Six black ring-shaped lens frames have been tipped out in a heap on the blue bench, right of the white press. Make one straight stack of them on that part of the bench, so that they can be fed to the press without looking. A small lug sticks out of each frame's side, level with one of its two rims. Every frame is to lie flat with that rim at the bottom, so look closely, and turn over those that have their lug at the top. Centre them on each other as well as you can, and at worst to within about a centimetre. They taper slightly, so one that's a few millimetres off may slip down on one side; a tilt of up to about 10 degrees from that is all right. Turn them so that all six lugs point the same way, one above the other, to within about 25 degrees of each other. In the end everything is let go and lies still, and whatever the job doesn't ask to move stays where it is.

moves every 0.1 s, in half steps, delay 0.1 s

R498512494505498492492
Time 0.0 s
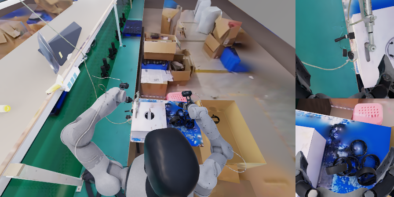C552 R584710405488559580599502513126e636717306 L465706405509586551598500482126e429635302

R495524486509498487492
R488546473514494479494
R487556467518492475500e534502448
R483566461518490473500e537502441
R485570459520490473500
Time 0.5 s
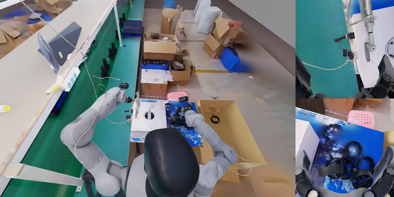C552 R582719400495548588597482516119e641719298 L465706405509586551598500482126e429635302

R486550471511492485500
R486552469509492487500
R489552467519490483500
R487556467511490489500
R486558469513488491500
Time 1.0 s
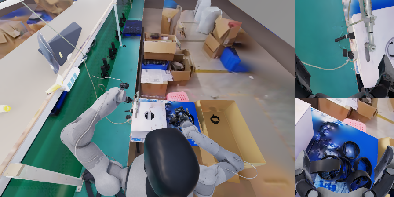C552 R579731392493536593592466520119e646720287 L465706405509586551598500482126e429635302

R487556467521484492500
R489562467511488493500
R492558471510488497500
R488550475514484499500
R496558476510488497500
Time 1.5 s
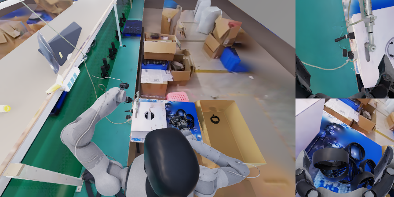C552 R576742386482519596588459525119e649720278 L465706405509586551598500482126e429635302

R497540484506492498500
R499534490504494500500
R498528496506492500500
R498530496504492500500
R500526496504494500500
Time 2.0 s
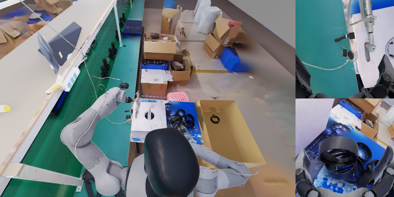C552 R574749384474512596586457529119e649720274 L465706405509586551598500482126e429635302

R500522496504494500500
R500522498502494502500
R498520498502496502500
R498518498504496500500
R498514498
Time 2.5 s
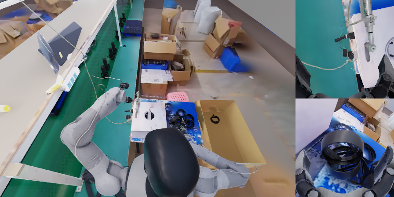C552 R574753383469508595585457531119e649720273 L465706405509586551598500482126e429635302

R500510498
hold
hold
hold
R498518522
R498536546
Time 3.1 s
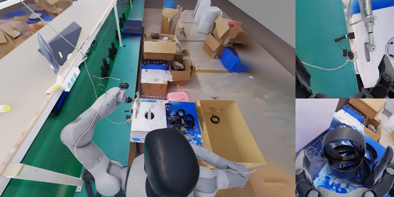C552 R573755384469508595584457532119e648722274 L465706405509586551598500482126e429635302

R502536548
R503526538
R502514524500500500467
R501506514500500500467
R502500506500500500478
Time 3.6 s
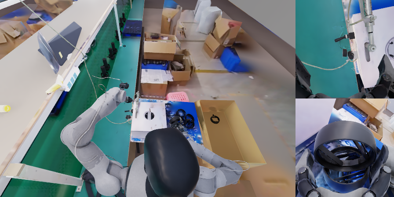C552 R574761392469508595584457532101e645728278 L465706405509586551598500482126e429635302

R500500502500500500485
R505482492500500500485
R507464485500500500485
R510446479492498501490
R510440477486494503490
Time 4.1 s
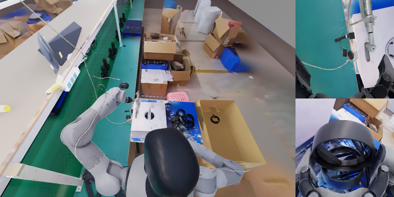C552 R575757389468512594585459534101e647724276 L465706405509586551598500482126e429635302

R508446477478492504490
R508464477469492506490
R508474479467492505490
R510482479468494503490
R510488481468494503490
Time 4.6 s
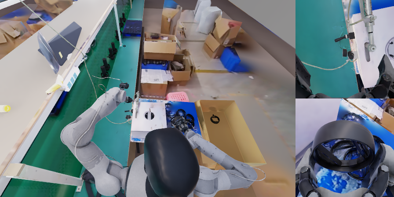C552 R576751382461537584584476550101e652712271 L465706405509586551598500482126e429635302

R510490481468496503490
R511494485468498502490
R509496487466498499490
R509496489466500499490
R507496490468500500490
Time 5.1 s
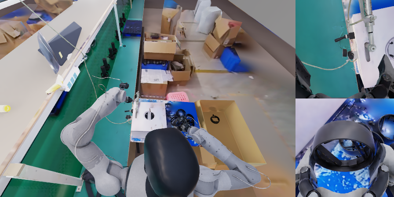C552 R578753376458563566582496557101e652709273 L465706405509586551598500482126e429635302

R507498490466502499490
R507498490466504499490
R507498492468504498490
R507500490466506497490
R505502490466508495490
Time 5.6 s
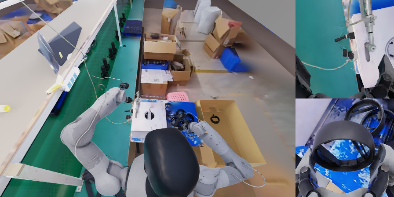C552 R580756371461582542584513553101e649714282 L465706405509586551598500482126e429635302

R505502490466508495490
R503506488466510495490
R505508488466512493490
R505510486468514494490e485484543
R505512486469516492490e493462538
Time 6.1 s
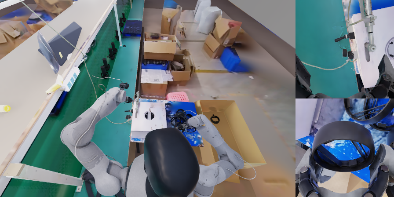C552 R581758367468593517589523538101e644716293 L465706405509586551598500482126e429635302

R511514483469518488490
R509514483471520488490
R511514483475524488490
R512516481477526486490
R512518481481530486490
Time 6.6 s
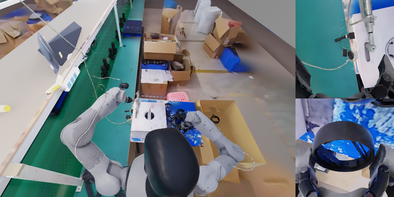C552 R583763361479598497597521513101e643706300 L465706405509586551598500482126e429635302

R512520481483530487490
R508520481485532489490
R508520481489534487490
R506520480491534487490e500482502
R504520480493532489490e498426506
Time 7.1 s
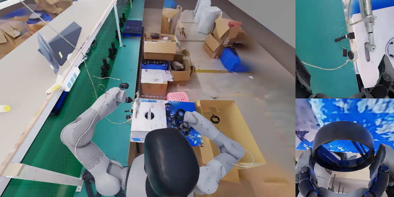C552 R584768356488599490597510480101e641699303 L465706405509586551598500482126e429635302

R507512490497518492490
R521510494499518488490
R512510495499522492490
R519510493499524488490
R514506497501514492490e480444504
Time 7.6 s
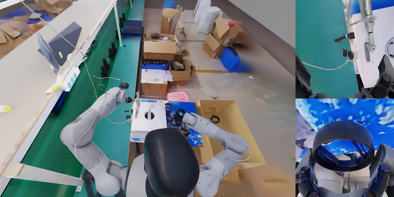C552 R584772354490599489592505460101e638682305 L465706405509586551598500482126e429635302

R510506497501512492490
R506510496500518494490
R506512494500520494490
R506510496500516494490
R504504498500506496490e488482503
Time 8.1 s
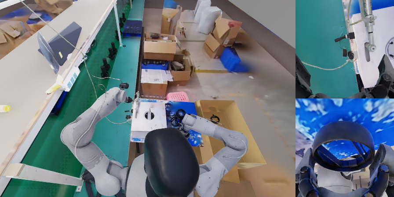C552 R586775353494599491585500447101e634674306 L465706405509586551598500482126e429635302

hold
hold
hold
hold
R500506500
R502516502
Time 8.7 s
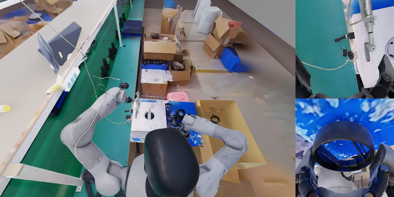C552 R586775353494599491585500447101e633672307 L465706405509586551598500482126e429635302

R502522500
R502522500e477480514
R500516498e471470514
R508510501
R506506500502500498522
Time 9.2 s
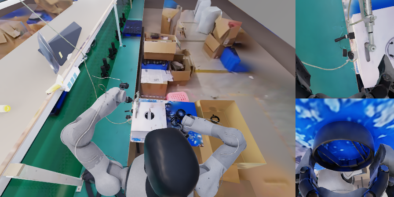C552 R586779353494599491585500447101e630670309 L465706405509586551598500482126e429635302

R502502500502500498522e492490501
R500500498500500500517e492490503
hold
hold
hold
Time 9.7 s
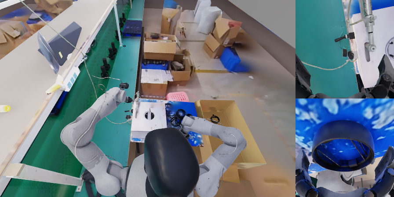C552 R586779353495600492585500448122e629668309 L465706405509586551598500482126e429635302

hold
R500474500
R502448500
R515440517518494501500
R530446530532488502500e517452441
R537458535536486503500e517458439
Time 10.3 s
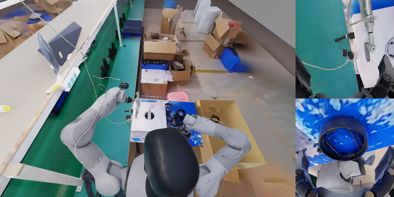C552 R588769356493600502587507452122e632664302 L465706405509586551598500482126e429635302

R549466540536486499500
R549474540536488501500
R547478542536488501500
R545482542536488501500
R545484542536488499500
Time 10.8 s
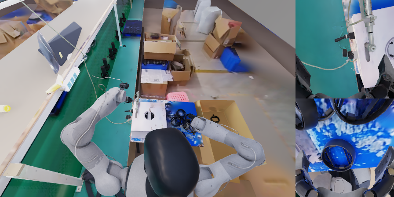C552 R601762368491593535593520469122e639662289 L465706405509586551598500482126e429635302

R543488539532490498500
R536494533526494498500
R530496526520496500500
R517498513510496501500
R515502513510498499500
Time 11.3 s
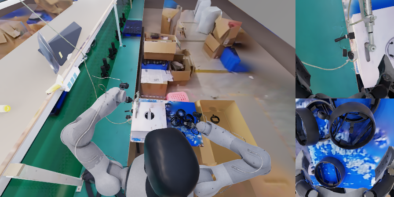C552 R609761376489584553595524480122e644666282 L465706405509586551598500482126e429635302

R513504517512496497500
R513508515510496499500
R511508513508498499500e510518497
R511508511508500499500
R507506511508498501500
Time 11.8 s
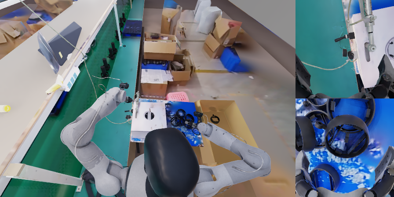C552 R612761380490579561596524485122e645669281 L465706405509586551598500482126e429635302

R507506511508498499500
R509506509506498498500
R504506502
R504504500
hold
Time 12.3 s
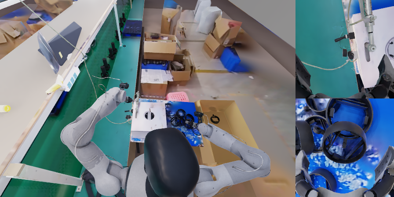C552 R613762382489576564596524488122e646671282 L465706405509586551598500482126e429635302

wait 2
R493528510
R486554519502500502500
R485556515
R489546509
R493524508500500500464
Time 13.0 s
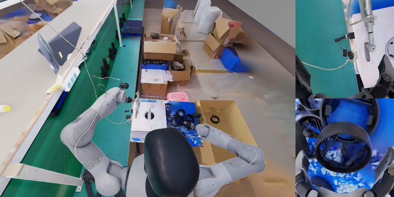C552 R611772385489575565596525488122e646675287 L465706405509586551598500482126e429635302

R496512506500500500464
R496504504500500500474
R498502502500500500482
R498486494498498498482
R501472488496496498482
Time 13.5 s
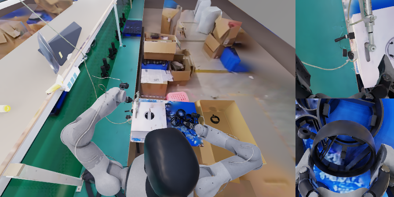C552 R611773385489576564596525488104e645674289 L465706405509586551598500482126e429635302

R493460481491488491490e498474480
R486456475485482483490e487460489
R472462468483478481490
R467474463481476482490
R463488459479476482490
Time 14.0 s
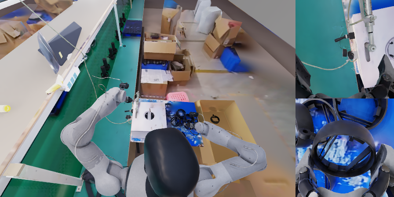C552 R606765377490585551599511501104e641666288 L465706405509586551598500482126e429635302

R461492461479476482490
R457496459479474484490
R457500459479472486490
R459506457477472488490
R459508459477474488490
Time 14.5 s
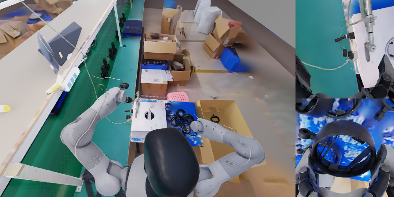C552 R597765366492595530597501523104e633657293 L465706405509586551598500482126e429635302

R463508463481476488490e476492526
R468508469485478493490e482498521
R472508474486482495490
R485504485492490497490
R489502489494492498490
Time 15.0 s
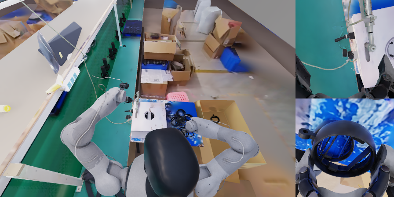C552 R590767359494599516592499538104e628655298 L465706405509586551598500482126e429635302

R489502487492490497490
R485504487492490497490
R489504489494492498490
R489502489494492498490
R489502489496492498490
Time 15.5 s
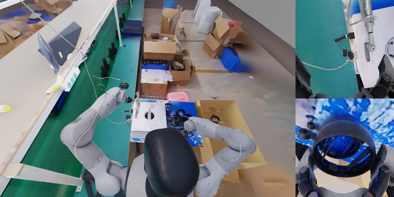C552 R588768355496599510589500545104e625654300 L465706405509586551598500482126e429635302

R489502491496492500490
R491502491496494500490
R496500498
hold
hold
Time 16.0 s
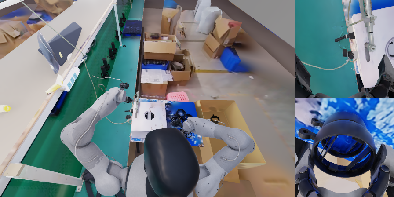C552 R586768354496600508588500548104e624654302 L465706405509586551598500482126e429635302

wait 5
R498510498498500502490
R498520498496500506490
R500524498
R502522500
R502518498
R502512498
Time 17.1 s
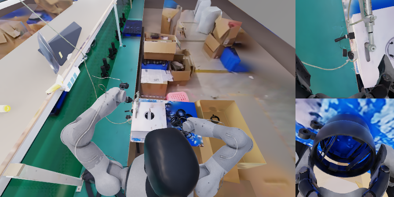C552 R586773354493600505587503549104e624656304 L465706405509586551598500482126e429635302

R502506500500502498519
R502502500500502498519
R500500500500500500516
hold
hold
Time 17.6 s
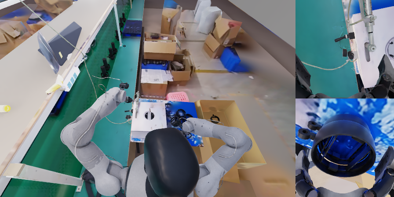C552 R586774354494600505587503548122e624656304 L465706405509586551598500482126e429635302

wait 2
R500476500500500500496
R500452500
R492444521514490505500
R483450541523482510500e527498464
R478464550527480510500e526508480
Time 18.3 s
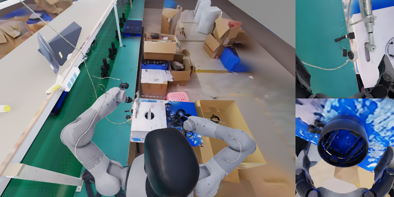C552 R585764358491599513584501554119e626654300 L465706405509586551598500482126e429635302

R473476560529478510500
R473484560527478508500
R475490562528480506500
R475496562530480504500
R475500560530480504500e511526515
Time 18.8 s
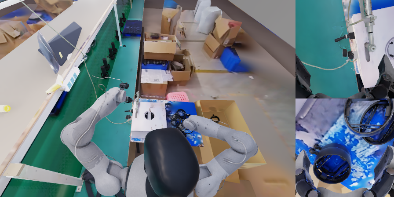C552 R578760375480591537572488568119e629657299 L465706405509586551598500482126e429635302

R485502533516490503500e511522509
R488504529512492503500
R487504539518488501500
R487506537518490501500
R492506519510494501500
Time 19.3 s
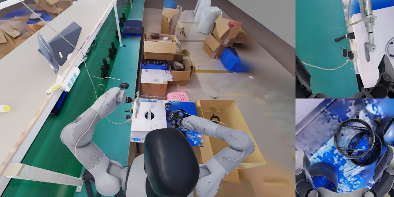C552 R575760385473583549565478573119e630661302 L465706405509586551598500482126e429635302

R495508516508494501500
R495510518510494499500
R497512516508496499500
R497512512506496500500
R499510512506496500500
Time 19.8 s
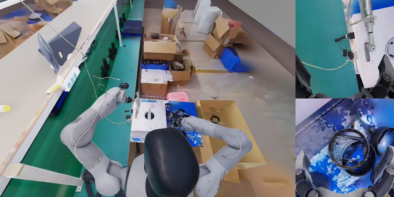C552 R574762389471579554561472574119e629663305 L465706405509586551598500482126e429635302

R499510512506496498500
R499510512506496498500
R499508510506496500500
R502506504
R502504500
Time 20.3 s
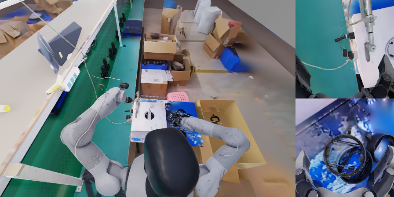C552 R573763392469576557559468574119e629665307 L465706405509586551598500482126e429635302

hold
hold
R510530505498496496500
R519558510494492494500
R522562506494496496500
R518548505
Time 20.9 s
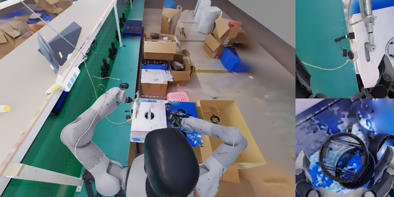C552 R576771394469577555556468577119e628667310 L465706405509586551598500482126e429635302

R510528501500500500467
R506516500500500500467
R502506500500500500477
R502506498498500500481
R498488496500498500481
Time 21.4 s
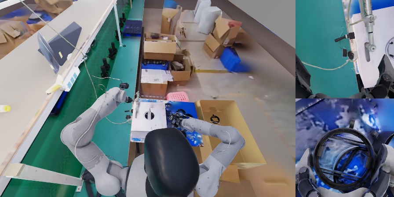C552 R577774394468577555556468577105e629669310 L465706405509586551598500482126e429635302

R496468496502494500481
R496444478506482502490e534486454
R499432462510472505490e549488434
R504444446507470511490
R507456440503470510490
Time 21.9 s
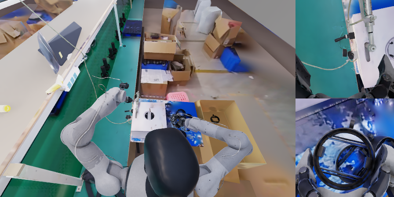C552 R576762387455573552541466584105e635668301 L465706405509586551598500482126e429635302

R510472455502480506490
R510476455497478510490
R509480438493470513490
R517484439489470513490
R514486443487470515490
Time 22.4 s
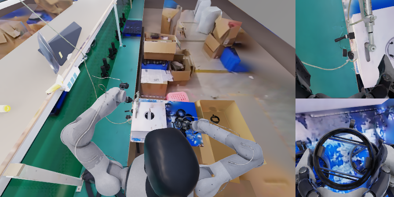C552 R577757371437570534521473594105e642669290 L465706405509586551598500482126e429635302

R514490449485472515490e517524487
R514496455483474513490e510522499
R508498477491484507490
R508500481491488507490
R504500472487484509490e488494523
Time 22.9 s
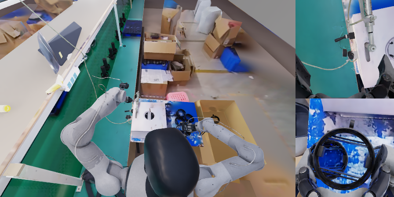C552 R580756360425565511502486599105e644672289 L465706405509586551598500482126e429635302

R506504476487484507490e482486531
R507506485490490501490
R507510489492492503490
R503510486492490503490
R503510488492490503490e471480538
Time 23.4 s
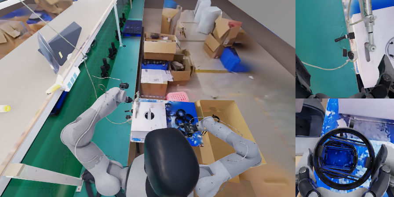C552 R581757356422562497492495600105e641672294 L465706405509586551598500482126e429635302

R501508488492490505490e463474543
R507514487490490501490
R507514489492492501490
R502506496
Re485488511
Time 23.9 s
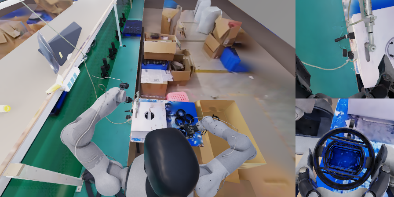C552 R581759353420559488485500599105e637670300 L465706405509586551598500482126e429635302

Re485486509
hold
hold
hold
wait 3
R500510500502500498490 L519500491497504492460
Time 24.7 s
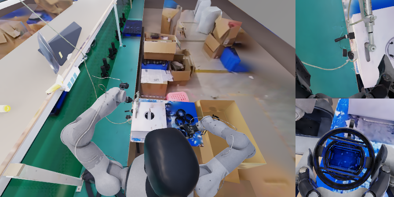C552 R581759353420559487484500599105e635669302 L465706405509586551598500482126e428635302

R502520500502500496490 L535500485493508483460
R500522496e480492521 L554500476490512475460
R498522496e476490524 L566500473486514471460
R502518494 L545500483491510481468
R502512496 L543500483491510481482
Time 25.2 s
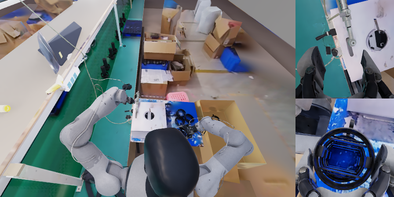C552 R581763353421560488484499599105e632668305 L477706400529586542595481474056e425638303

R500508498 L560498475488514473495
R500506498e479490516 L546500481492510479500
R500504498500500500518e477486518 L546500481492510479500
R502506496500500498518 L560498473488512473500
R500504496500500500514 L546500481492510479500
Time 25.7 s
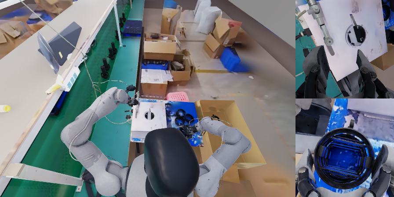C552 R581764354421560489485498599119e629666307 L490705393551581530585459467051e423641305

R500478498 L546500481492510479500
R500456498e483464491 L560498475488514473500
R500462502e478464496 L544502479490510479500
R508480507500514494500 L544502481490510479500
R511484513501528490500 L560498475488514473500
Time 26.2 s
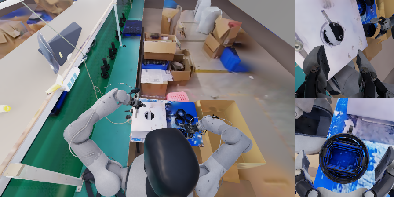C552 R582757355421561492489499599121e627660305 L503705388568571518572440464051e422646310

R510486507501520492500 L546502479491510481500
R511490509501522492500 L546502479489510481500
R517494519499530492500e475464490 L560496475488514473500
R513496511498520494500e474472498 L546502479492510479500
R517502511499520492500 L546504479490510479500
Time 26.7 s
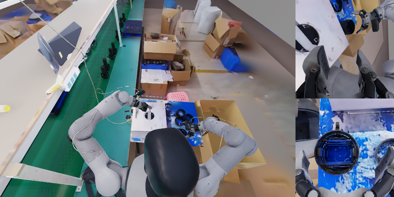C552 R585754359426566509511499599121e624653301 L515705383582557504554424464051e423651315

R521500520497530492500 L560498473488514473500
R515498513496522494500 L546504479491510481500
R515500513496522496500 L546502479489510481500
R518502523496530496500 L560496475488514473500
R515502513496520496500 L546504479491510481500
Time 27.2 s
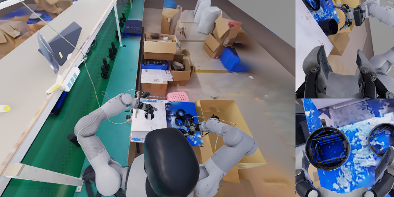C552 R589754365433570525536500593121e619648300 L529703376592538490532412466051e426657321

R517504513494522496500 L533504485491508485500
R522504524492532497500 L537496485491508481500
R524504526488536497500 L527502488495506490500
R526506526486536499500 L508502497
R524508524486534499500e479496510
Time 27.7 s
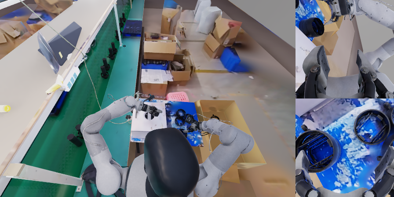C552 R594754371443573537560507580121e613646302 L535704374595528484522407470051e429662325

R526510524486534499500e483500511
R524508526484532503500 Le508488499
R524508526484532503500 Le508488499
R526510528482532503500
R526510526480532502500e497508512
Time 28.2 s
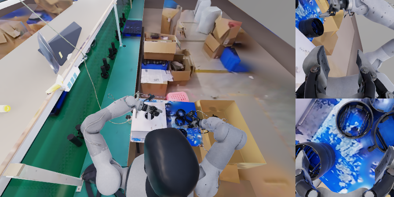C552 R600755379453577543581519555121e607646306 L535704374595528484522407470051e430661325

R526512526482532503500e510510507
R518506527483532507500
R520508528480530504500
R522510528478528502500e513516511
R520510528480528502500e521518508
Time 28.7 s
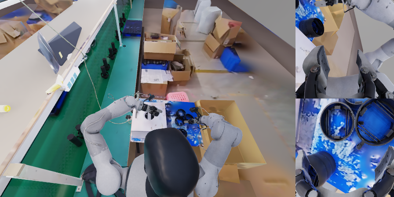C552 R607758385463584540593529524121e606648310 L535704374595528484522407470051e430661325

R516506529479530506500
R518508527478530504500
R520510528478530502500 Le508490499
R518512525478528502500 Le508488499
R516512525476528502500
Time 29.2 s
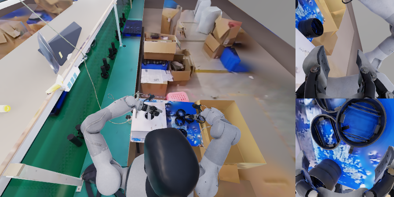C552 R612759392470590532594534491121e608654314 L535704374595528484522407470051e431660325

R516512525476528500500
R514512525476526500500
R509510515486514501500e507526517
R507510515488512499500e505526514
R507510511484518499500
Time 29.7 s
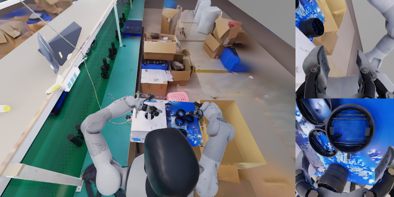C552 R615761396475595520589531467121e608662320 L535704374595528484522407470051e431659325

R505510514486516499500
R503508508492510499500
R504508506492510499500
R502510506488512499500
R501514508486512497500
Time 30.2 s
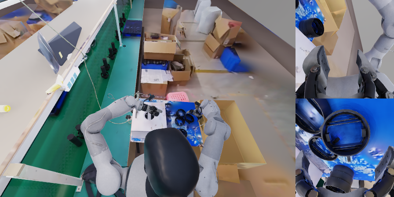C552 R617763399478597513584526453121e608667323 L535704374595528484522407470051e431659325

R501514508486512497500
R500510506492508499500
R500506504
hold
hold
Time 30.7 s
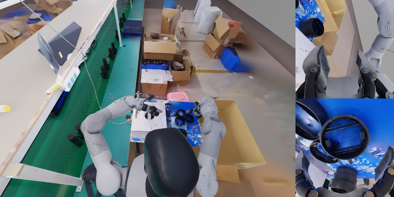C552 R617764400480598509582522447121e606672326 L535704374595528484522407470051e431659325

R498502498
R498502498
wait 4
R494530502512504495500
R488560505527508490500
R484542495514504495500
R485526493
R490524505
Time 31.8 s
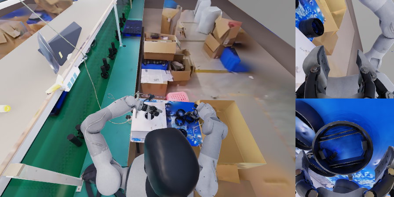C552 R615773400484597520581524446121e606669325 L535704374595528484522407470051e431659325

R492524501502498498464
R496514502502498500464
R498504502500500500474e508504499
R498502500500500500474
R500486500500496500474
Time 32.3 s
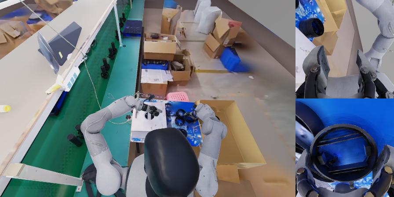C552 R615776401484597521581525447112e606670325 L535704374595528484522407470051e431659325

R502472498500492500490
R496458498504480498490
R490452493508470497490
R481452486510464499490
R477454482510462499490
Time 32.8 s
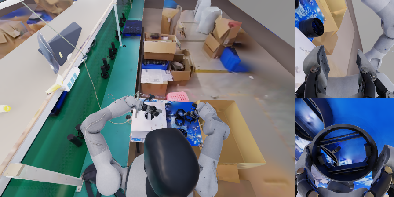C552 R612768399480596521590526466112e607664322 L535704374595528484522407470051e431659325

R475456482510464497490
R473456482510464497490e508462471
R473458482510462499490e512466469
R467456483512462501490
R469458484514464499490
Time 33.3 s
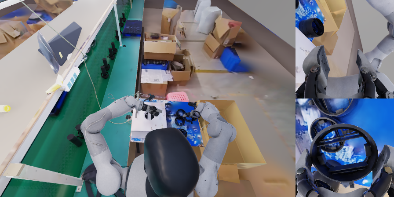C552 R605758393475594521597526501112e607655315 L535704374595528484522407470051e431659325

R469458482514464499490
R471460480512464497490
R471460480512464497490
R469460480514464497490e509474467
R469460480514464497490e513476465
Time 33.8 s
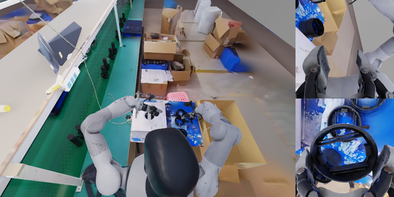C552 R598749388470593522591521536112e606648309 L535704374595528484522407470051e431659325

R463458481516464501490
R463458481516464499490
R466460479516464499490
R465460481516464499490
R465460481516464499490e533492462
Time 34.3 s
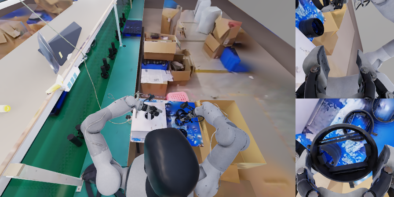C552 R589740383463590523574513566112e609643300 L535704374595528484522407470051e431659325

R463460481516464499490e543498461
R459458481518466501490
R459460481518466499490
R462462479518464499490
R462460479520464500490e545512465
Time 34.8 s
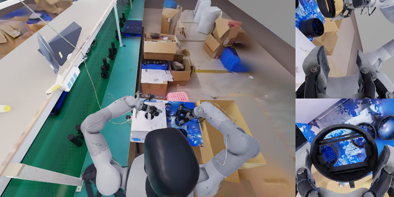C552 R581731377458588524548500587112e616642292 L535704374595528484522407470051e431659325

R461460481520466500490e551518468
R457460481520466500490
R457460481520466500490
R459462481520466500490
R459464481520466500490
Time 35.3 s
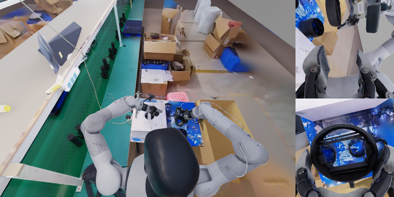C552 R572723373452584525519482596112e625645286 L535704374595528484522407470051e431659325

R459464481520466500490e535526487
R463470487518472499490e529524494
R467476491516478499490
R480488494508488501490
R492496497
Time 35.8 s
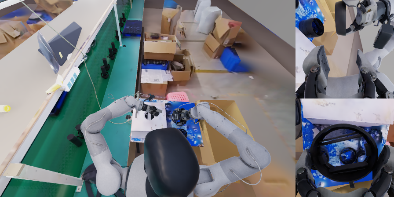C552 R564716370448581526498468595112e630649284 L535704374595528484522407470051e432659325

hold
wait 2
L526508496
L553516490502500500500
L567522485
L570524483502502500500
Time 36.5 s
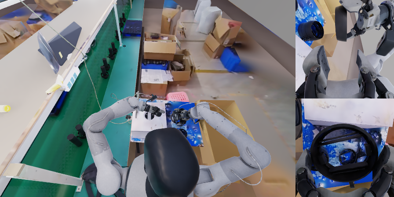C552 R564717370448581526498469595112e631649284 L544706373595528485522408469051e436659327

L559522487
L559520487502502498500
L565520489
Re490490499 L545516489
Re490490499 L533510493e532496504
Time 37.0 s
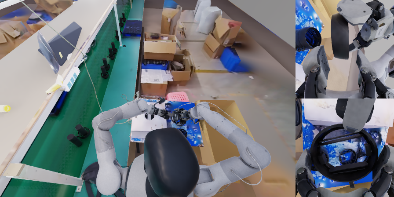C552 R563716370447581525498469595112e631649284 L559711369595527484521408467051e446661331

L530510496e532494504
L522510496502500502460
L512504501500500502460
L504500502500500500472
L504496498500500498484
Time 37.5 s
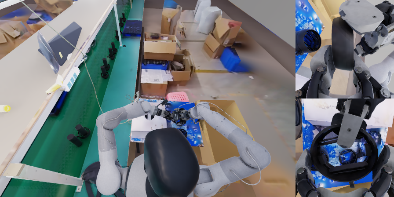C552 R564716370447581526498469595112e630648283 L563713369594529484522408467027e450660332

R502500498500500498515 L504496498500500498484
R504498496500500500515 L504494498500500498484
R517490493498500500513 L502496498
R527482490
R537474491 L500498500543512493490
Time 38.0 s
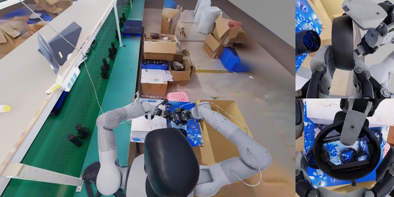C552 R567715369448582525498470595126e630648282 L563712369595528484522408467027e452659331

R545470487 L500498500585526487490e525474492
R529480492502504498500 L500502498597530486490
R510494501502506496500 L498504502597528486490
R500502498500506496500 L496502502599528486490e477518506
R500504498500508496500e477476492 L498498500606532482490e461534511
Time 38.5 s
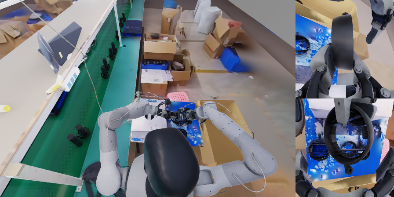C552 R572712367450582527501469595126e631647277 L563713369594530484498459409027e454657331

R500504500500508494500e475474492 L500492500616536475490e463536511
R500504498498508494500 L502490496626540474490e473528508
R500502498498508494500 L501492492634544474490e484516505
R500502500500508494500 L501490490639548473490
R500504500500506494500 L499492486638548475490
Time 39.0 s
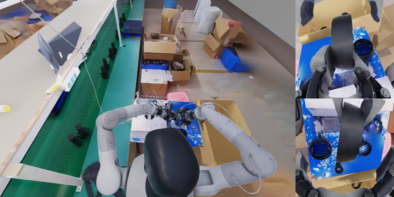C552 R572712367456584531506468595126e626642276 L564713370595529487474544414027e450660332

R500504498498506496500 L499496488630544478490
R488510503 L497500492614538481490
R475518510 L498502496602532484490
R469522510 L498502500597528486490e527472490
R469522508 L498500502597528486490e535466489
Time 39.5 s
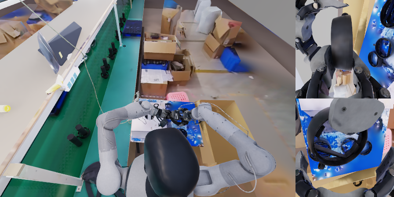C552 R569715369459585532509469595126e623640278 L564712369595527485474596508027e452658331

R475516506 L496504500557516494490
R482512503 L498504502512504499490
R488508503500500500460
R490506501500500500460
R492502499500500500471e508506505
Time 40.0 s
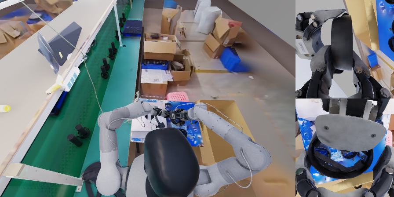C552 R565719370459586532509469595105e621640281 L563712370595528485478592532026e455655330

R494498502500500500481e508506503 L500502496
R494496502502498502481 L496500496500500500525
R494496502502498502481 L494498496500500500525
R496498500 L478494502502500500519
L461488513
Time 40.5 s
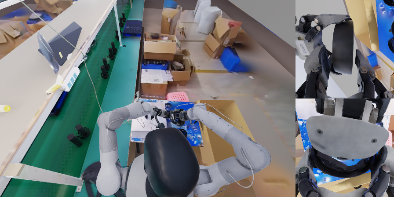C552 R564718371459585532508468595105e622641281 L562712368595527484479592532049e454655329

R512504497498504502490 L451486516
R526508496496506502490 L449486514
R531510494490518501490 L461490511
R525510494484530501490 L473494510
R525512494484534501490 L479494506
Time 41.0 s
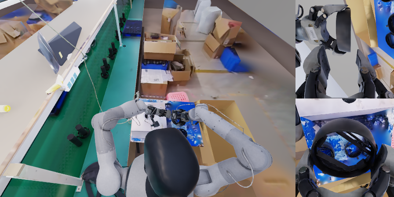C552 R568720369461587531521476595105e621640281 L552709370595527484479592533050e448653328

R525516494484534501490e484490497 L479494508500498502500
R523518492484536501490e486492499 L479494508
R519518491484536501490 L479496510
R519518489484536499490 L479496510
R519518489484536499490 L479496508498498500500
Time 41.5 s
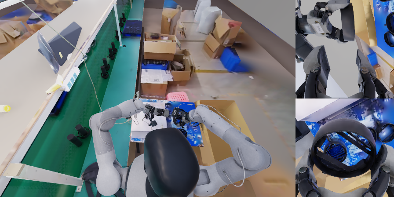C552 R573724367469591529552491585105e615636280 L548708371595528484478592533050e445653327

R519520489486536499490 L479494508
R519520489486536499490e494498502 L481496509
R517520489486536499490e498500504 L481496509
R511520491488536501490 L481494509
R513520489488536501490 L481494509
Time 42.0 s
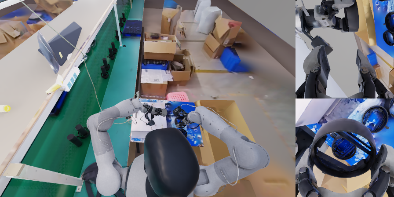C552 R576729365478594527578501563105e611634281 L544706371595527484479592532050e442653326

R515522487488536499490 L481496509
R515522487488536499490 L481496509
R513522487488538499490 L483496509
R515522489490538497490 L485496509
R513524487490538497490e499502508 L483496509498498502500
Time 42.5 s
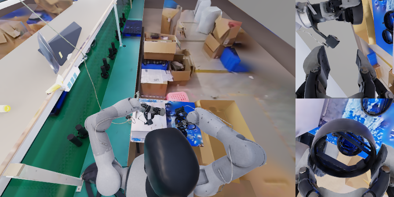C552 R580734362486596523595506532105e608633282 L541705372595527483479592532050e440652325

R513524487492538497490e503504508 L483496509
R507522489492536499490 L485496511
R509520491494536500490 L487496509
R509520491494536498490 L487496509
R509522489494538498490 L487496509
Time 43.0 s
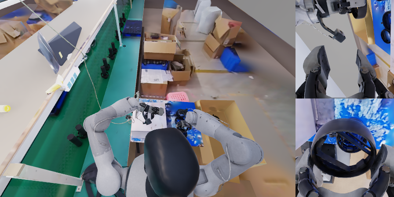C552 R582739360495598520600506496105e606634285 L538705372595528483478593531050e439652324

R509522489496538498490 L487498509
R509522491496534498490 L489498509
R507518492496528498490e507508513 L489498507
R506514494498522498490e509508511 L491496507
R500508496498512500490 L494498506
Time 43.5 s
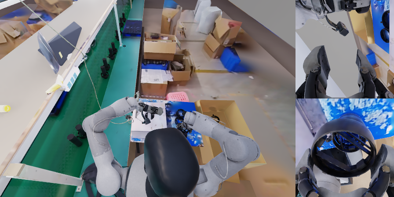C552 R584744358503598518594504466105e605634288 L537704373595528483478593531050e438652324

R502508496498512498490 L494500506
R502510496500518498490 L494500506
R504512496500520498490 L494500506
R504512494498516498490 L494498506
R502506496500508498490 L496500504
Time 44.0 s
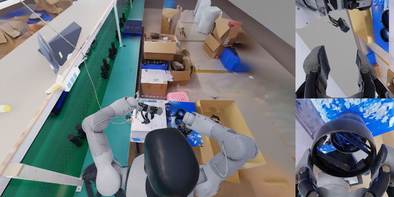C552 R585746356506599516588502452105e605634289 L536704373595528484478593531050e437652324

L498500504
L498500504
hold
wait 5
R500500500498508500490
R500502498498516500490
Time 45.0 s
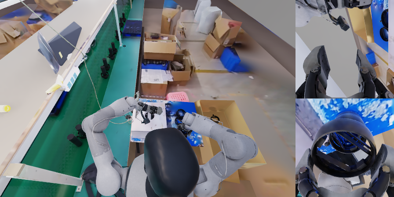C552 R585746356507599515586502449105e604634290 L536704373595528484478593531050e437652324

R500502498498524502490
R500504494496532502490
R502504494498534500490e457490507
R504506494498534500490e447488506
R508510495496534498490
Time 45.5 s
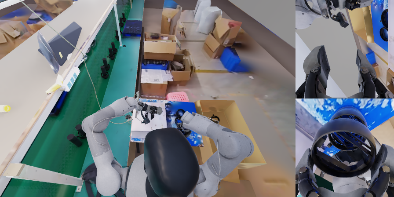C552 R584747354509599511569501428105e598634292 L536704373595528484478593531050e437652324

R508514497496534498490
R504542498498520500490
R504564500
R502550494e483514533
R502528494e482508519
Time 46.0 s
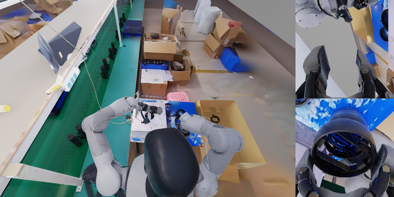C552 R585757354511599508558500418105e592635297 L536704373595528484478593531050e437652324

R502520498
R502516498
R502512498
R502508500500500500518
R502504498500500500518
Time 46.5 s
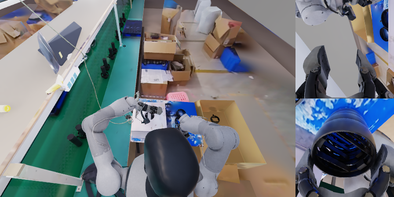C552 R585759354511599508558500418107e590636299 L536704373595528484478593531050e437652324

R502502498500500500514
hold
hold
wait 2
R500478500
R500454500
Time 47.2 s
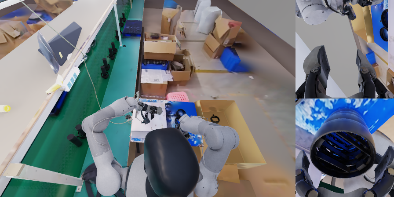C552 R585758353511599507558499418121e591636299 L536704373595528484478593531050e437652324

R502438528502490500500
R504432554504480500500
R507462571504478500500
R506494575504480500500
R505510567502484500500e490524545
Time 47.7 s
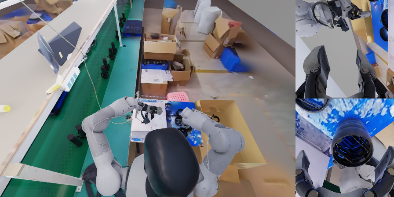C552 R588748365512599511570500428121e593636298 L536704373595528484478593531050e437652324

R505520567502484500500e486528547
R511528567502482498500
R509532561502484500500
R507536559502484500500
R508540555500482498500
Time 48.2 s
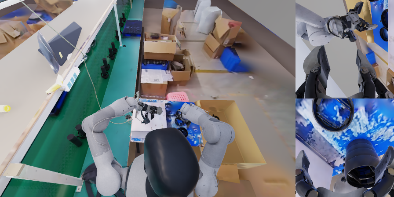C552 R590754382510598515580501441121e593644309 L536704373595528484478593531050e437652324

R508542549500484498500
R506528531500492500500
R503526518500494500500
R503528518502492500500
R503530514500492498500e513524517
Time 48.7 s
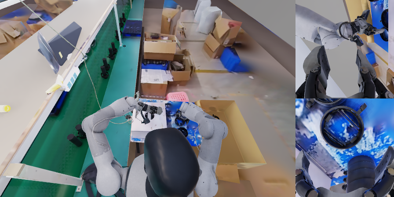C552 R591762390509598517586501449121e593651317 L536704373595528484478593531050e437652324

R503524510500494498500e513520515
R495520510500496502500
R497516508500496502500
R499514508500496500500
R500514506500496500500
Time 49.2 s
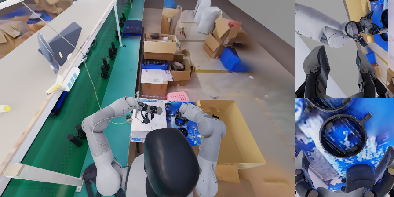C552 R592766392510598518588500453121e594655320 L536704373595528484478593531050e437652324

R500514506500496500500
R500512506
R500506504
hold
hold
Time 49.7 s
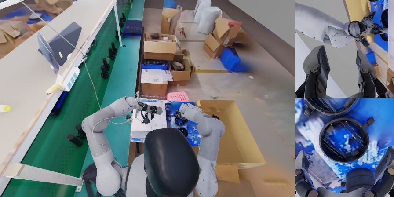C552 R591768393509598518589500455121e594658322 L536704373595528484478593531050e437652324

hold
R498530502
R498558502
R498562498
R498548498
R498526500500500502464
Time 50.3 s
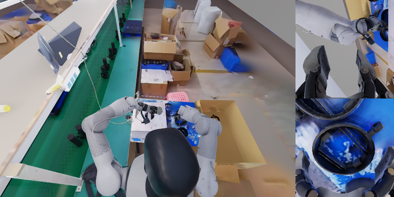C552 R592779394510598518589499455121e594662325 L536704373595528484478593531050e437652324

R498514500500500502464e512510503
R498504502502500500475
R498504500500500500475
R496484496500500500474
R496464496
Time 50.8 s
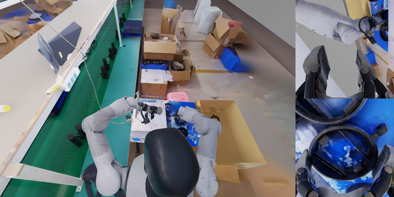C552 R592779394510598518589500455112e595663325 L536704373595528484478593531050e437652324

R494450496500484502490
R492450495500470504490
R493452489502466502490
R491452487504466502490
R487452483502464502490e525466468
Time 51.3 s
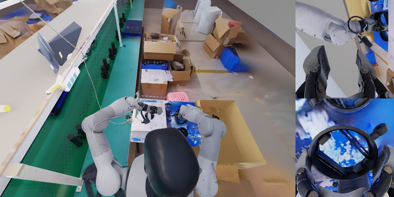C552 R589768392503598521598502479112e597655319 L536704373595528484478593531050e437652324

R487452481502464502490e529470466
R479452482504464506490
R479452482506464504490
R483452483506464502490
R483454481506464502490
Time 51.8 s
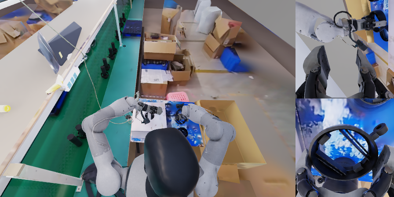C552 R585756387493597523599504514112e601648311 L536704373595528484478593531050e437652324

R483454481508466503490
R484454479508466503490
R483454481508464503490e529482460
R483454483510466503490e531486462
R475454482512466503490
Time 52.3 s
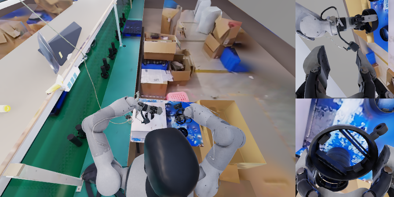C552 R581746382484595526589503545112e605642302 L536704373595528484478593531050e437652324

R475454482512464501490
R477454480512464501490
R477454482512464503490
R477454482512466503490e533496462
R477454482514466501490e535498463
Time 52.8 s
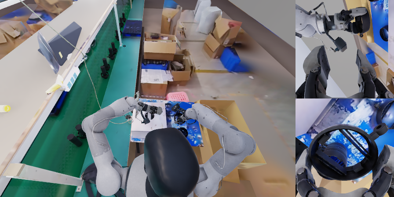C552 R577735378475593528570497572112e610639293 L536704373595528484478593531050e437652324

R473452480516464501490
R471452482516466501490
R473454482516466501490
R473454482516466501490
R471456484516466501490
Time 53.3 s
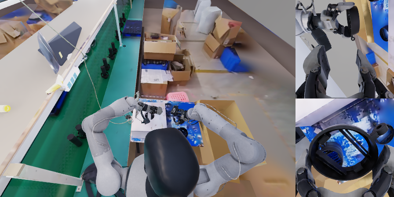C552 R571725373466589531543486589112e617639285 L536704373595528484478593531050e437652324

R469456484518466501490
R469464488514472501490e531516484
R471472492512478501490e527516494
R480486496508488501490
R490494497
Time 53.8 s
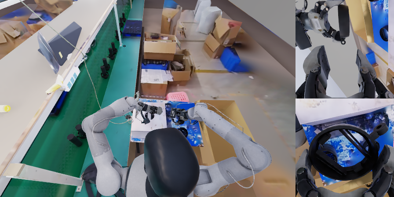C552 R565717370459586532523475594112e622641281 L536704373595528484478593531050e438652324

R496496500
R498496502
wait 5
L526508496498498500500
L553516492
L568522481
L572522482
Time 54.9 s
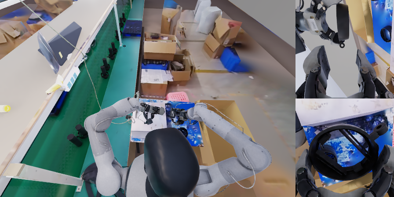C552 R565717370459585533523475594112e622641281 L544706373595528486477593530050e442652326

L559520485498502500500
L559520487
L565520489
L547514488
L533508491
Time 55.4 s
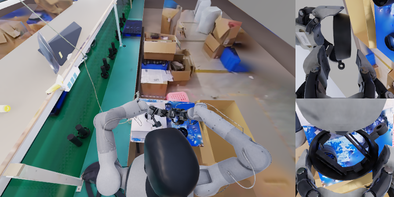C552 R565717370459585533523475594112e623641281 L558711369595528484478593529050e451654329

L532508497
L527506492498502500460
Re510508503 L514504495498500500460
Re510508503 L506502498500500498473
L504500498500500498483
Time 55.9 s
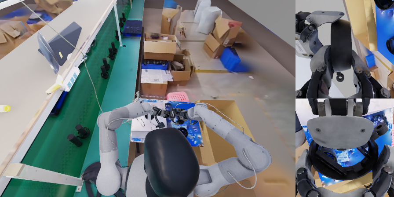C552 R565717371459585533523475594112e623642281 L563712369595528485478593529028e455655330

R502500498498500500515 L504500498500500500483
R504498496498500500515 L504500498500500500483
R515490491500500500513 L502500496
R527484488
R537478485 L500498498457488507490
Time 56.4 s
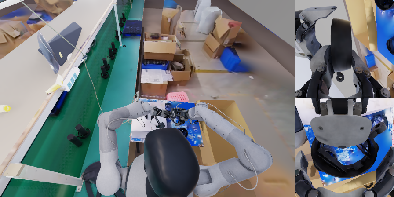C552 R567715369458585532523475594126e625642279 L563713369595527485478593528027e455656330

R543474483 L500498500415476513490
R529484490498508502500e526516480 L500498498403474514490e492508503
R510494499498512504500e517512493 L500500498403472514490e498504502
R498500500496512504500 L500502500402472516490
R498504498496512502500 L500500498402474516490
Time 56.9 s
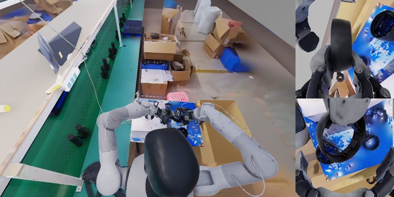C552 R571711367458584533530478593126e628644275 L563712369595528485469575442027e453657331

R502506498496512502500 L500500500402474516490
R502506496496514502500 L498500500402472516490
R502504498496514502500 L498500500402472516490
R502504498496512502500e506504500 L498502498402472516490
R502506498496512502500e506506500 L498504498402474516490
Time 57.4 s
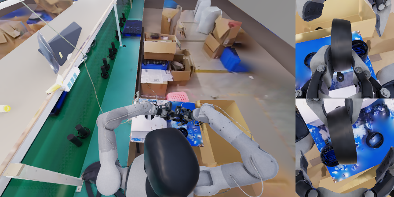C552 R571712368460584536542482589126e626642274 L563711369595527485486493401027e453657331

R498504496496512504500 L496506496400474518490
R488514501496506502500 L496506498394472520490
R477520508 L496502498384470521490
R473524510 L496498494370466520490e467528511
R473522510 L499494490358464521490e455540515
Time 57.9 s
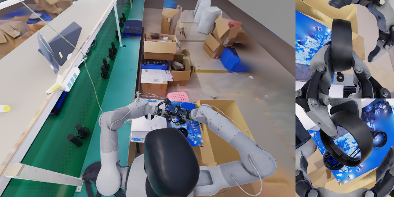C552 R567715369460584537547484587126e625642277 L563714371595530488513429430027e456655330

R479518508 L500488480393478510490e465532511
R486514505 L500484476444494500490e484516505
R492510503500500498460 L501492492488500497490
R494508502500500498460
R496506500498500498471
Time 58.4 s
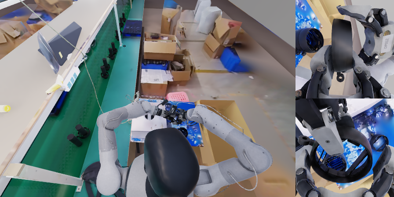C552 R563717371460584537547484587105e623641280 L563712369595527484522407471027e452659331

R500504500498500498481
R502502500500500500481e510508503 L498496496500500500524
R502502500500500500481e510508503 L496496498500500500524
L478492502500500500518
L461490509
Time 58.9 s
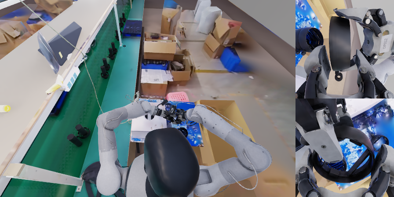C552 R563718371461584537547484587105e624642281 L562711369595527483522407471049e450658331

R518506495498502500490 L453488512
R535512493496504500490 L451490510
R545526483488516497490 L441486513
R550534476480526494490 L433484515
R548544472478530494490 L434484517502500500500
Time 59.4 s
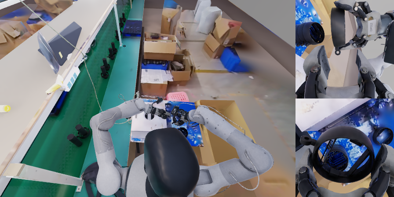C552 R571722368466588533555490583105e625642280 L548707371595527483521407471049e442657328

R545548469478532494490e504504498 L439484513
R539554465479532492490e504504502 L449488514
R535556467481532492490 L455490513504498502500
R520536477488518495490 L473496508
R518534479490516495490 L485498507
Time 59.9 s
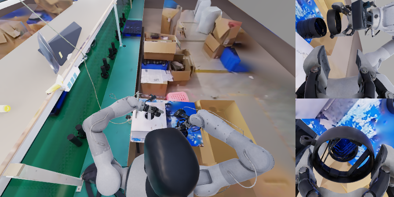C552 R580734361478594526575499566105e624642280 L537704373595527484521407470049e435656325

R520538479488522495490 L490502503
R518540475486520495490 L488500505
R511524485492510495490 L490500505
R507520489494508496490 L494502506
R507522490494512496490 L496502504
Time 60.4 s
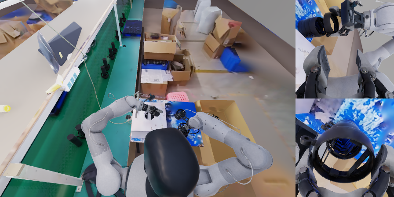C552 R583740358485596522583500555105e623641282 L536703373595527483521407470049e434656325

R507524490494510498490e505508512 L496502504
R505520492496508498490e507508511 L496502504
R503516492496506498490 L496504504
R501514492496506500490 L498502504
R502514494496506500490
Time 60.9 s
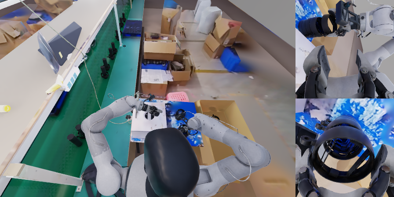C552 R585745356489597520588500548105e622642284 L536703373595528483522407470049e434656325

R502514494496506498490
R502512494496504498490
R500506496
hold
hold
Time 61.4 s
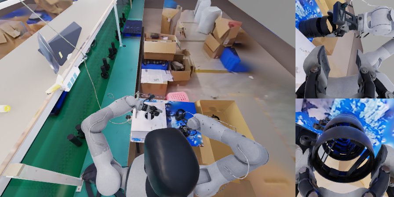C552 R585747355490598518589500546105e622642286 L536703374595528484522407469049e434656325

hold
R498514504498504500490
R495528508496508502490
R498528504
R500524500
R500516500
R500512498
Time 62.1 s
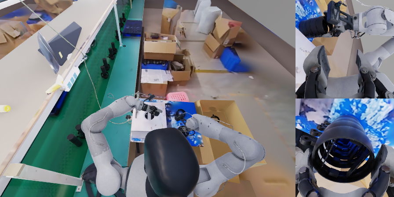C552 R584752356490598517590502543105e621644290 L536703374595528484522407469049e434656325

R502506498500500500518
R502504498500500500518
R502502498500500500514
hold
hold
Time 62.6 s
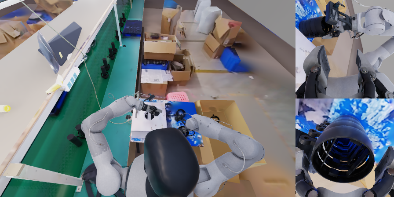C552 R585753356490598517590501543121e621644290 L536703374595528484522407469049e434656325

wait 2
R500472502
R500444502
R505446535504496500500
R509464563506490502500e509514517
R513476567504490502500e510522529
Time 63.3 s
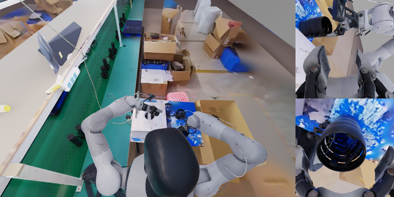C552 R586744361490598517589501546121e621644289 L536703374595528484522407469049e434656325

R511494567504492502500
R513510569504492502500
R513518569502492502500
R508514549
R508516549502494500500e501528536
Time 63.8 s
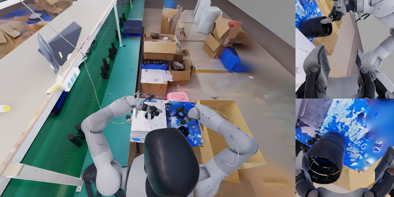C552 R589745377486597519586502551121e621649299 L536703374595528484522407469049e434656325

R509522561504490502500e501538544
R511528567504492504500
R508520547
R506522547502494500500
R507526559504492500500
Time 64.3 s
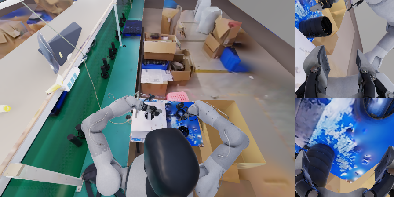C552 R592750390484596521582502558121e620657308 L536703374595528484522407469049e434656325

R511532567504492502500
R508522547502494502500e493540534
R509526545502494500500e493544534
R508532555502492502500
R509536561502492502500
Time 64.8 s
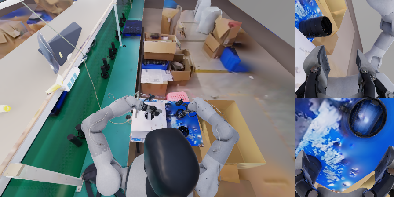C552 R595757404481596522577501563121e617667318 L536703374595528484522407469049e434656325

R507526545
R505526535502496500500
R504526530504496502500
R504526528502496500500
R502520522
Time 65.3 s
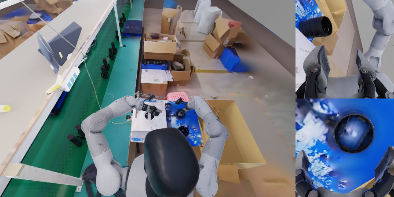C552 R597764413479595523575500567121e612676325 L536703374595528484522407469049e434656325

R501516518502498500500
R501512514
R499510512500498502500
R497510512500496502500
R501512512
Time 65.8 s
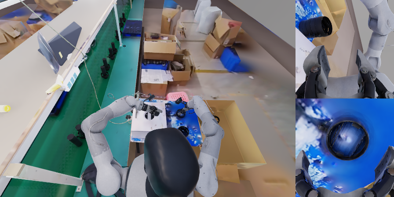C552 R597767417478595523573500568121e609682328 L536703374595528484522407469049e434656325

R501510512
R499506508
R496504504
R496502502
R496500500e508504497
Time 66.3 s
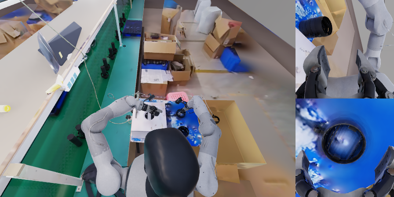C552 R598768419478595523573500568121e608685329 L536703374595528484522407469049e434656325

Re508502497
R494500500
hold
hold
hold
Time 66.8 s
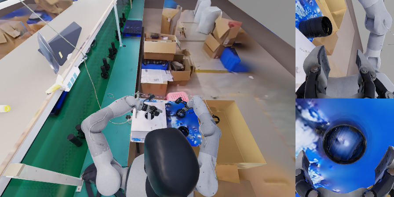C552 R597768419478595523573500568121e609686329 L536703374595528484522407469049e434656325

hold
hold
hold
hold
R500528500
R500558500
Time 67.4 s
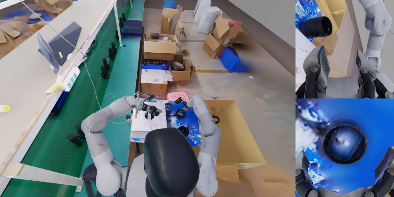C552 R597770419478595523573500568121e608687329 L536703374595528484522407469049e434656325

R500560498
R500548498
R500526502502498500464
R500514500502498500464
R502504500500500500475
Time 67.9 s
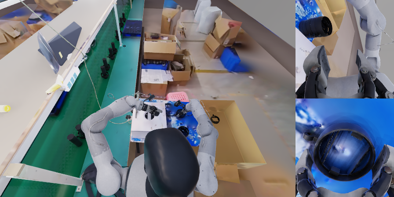C552 R597780419477594524572500569103e607692330 L536703374595528484522407469049e434656325

R502502500500500500483
R502482498500500498483
R500464496500502498483
R497430482500506500490
R493410465500510500490e555422458
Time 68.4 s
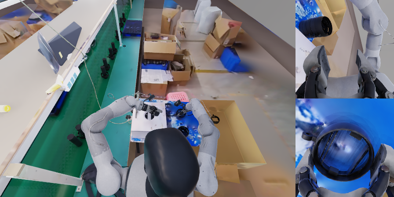C552 R597774417479595523574500567103e611686327 L536703374595528484522407469049e434656325

R486402449502510500490e567416441
R475402438502510504490
R476410426502508502490
R480416420502510502490
R481426410500510500490
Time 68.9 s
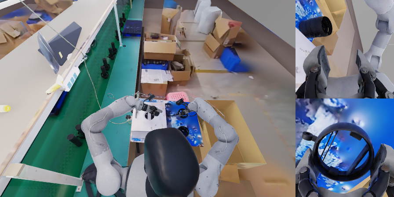C552 R594752400481595526581500558103e625669312 L536703374595528484522407469049e434656325

R479434408500510500490
R480450416502508500490e550486430
R484464427502506500490e545500439
R479468432502506502490
R487478461
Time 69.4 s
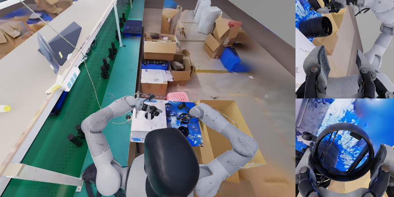C552 R590741380484595527586500551103e635663296 L536703374595528484522407469049e434656325

R489486457500502502490
R491490441500506500490
R485488435500506500490
R489492455
R493496463502504500490e520518475
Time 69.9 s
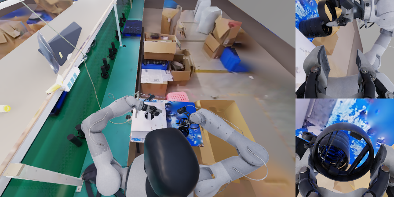C552 R587738367485595528588500548103e640663287 L536703374595528484522407469049e434656325

R495500465e520520475
R489498465500502502490
R494498473
R496500480
R497500484500502500490
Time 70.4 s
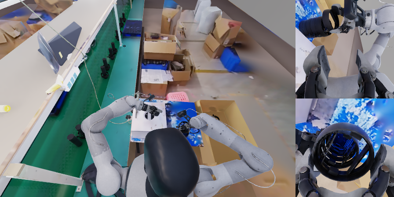C552 R585739360485595528589500545103e644666282 L536703374595528484522407469049e434656325

R497500486
R497500486502502500490
R499500484
R499500484500502500490
R499500492
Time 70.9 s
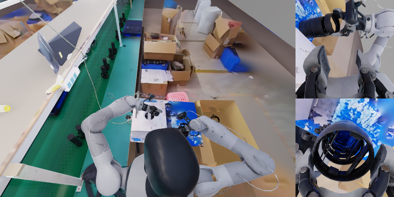C552 R585739356486595529590500543103e645667280 L536703374595528484522407469049e434656325

hold
hold
hold
R502510500
R502522500498500498490
R502528498
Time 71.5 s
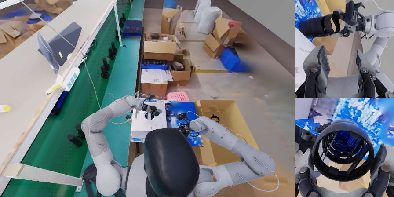C552 R585741356486595529590500543103e645668280 L536703374595528484522407469049e434656325

R500524498
R500516498
R500512500
R500506500500500500520
R500504500500500500520
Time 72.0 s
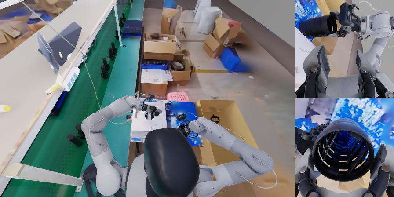C552 R585744356487595528590500543106e645668281 L536703374595528484522407469049e434656325

R500502500500500500516
hold
hold
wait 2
R502478500
R500454500
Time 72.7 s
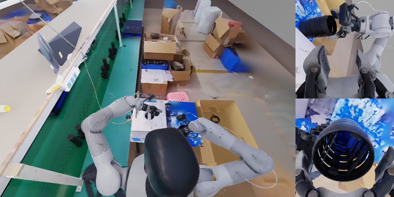C552 R585744355487595527590500543122e645668280 L536703374595528484522407469049e434656325

R502424500
R504408496
R504414498e502492478
R504428498e499492482
R502460498
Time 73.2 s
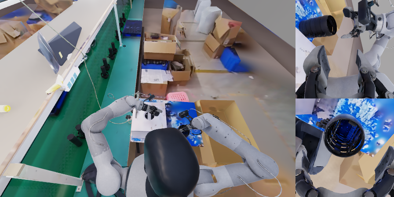C552 R586726353487595527590500543122e645665277 L536703374595528484522407469049e434656325

R502484502
hold
hold
hold
hold
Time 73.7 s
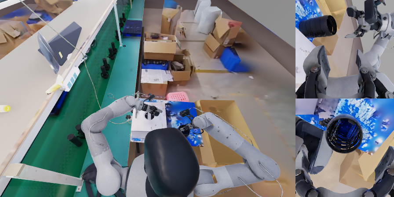C552 R586724353487595528590500543122e645665276 L536703374595528484522407469049e434656325

hold
hold
hold
hold
hold
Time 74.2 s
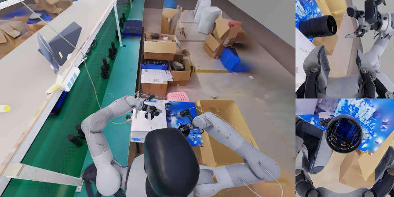C552 R586724353487595528590500543122e645665276 L536703374595528484522407469049e434656325

hold
hold
hold
hold
hold
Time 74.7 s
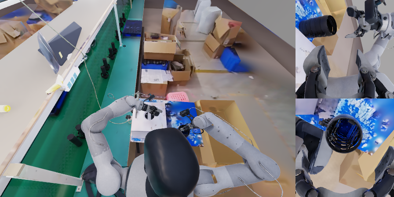C552 R586724353487595528590500543122e645665276 L536703374595528484522407469049e434656325

done
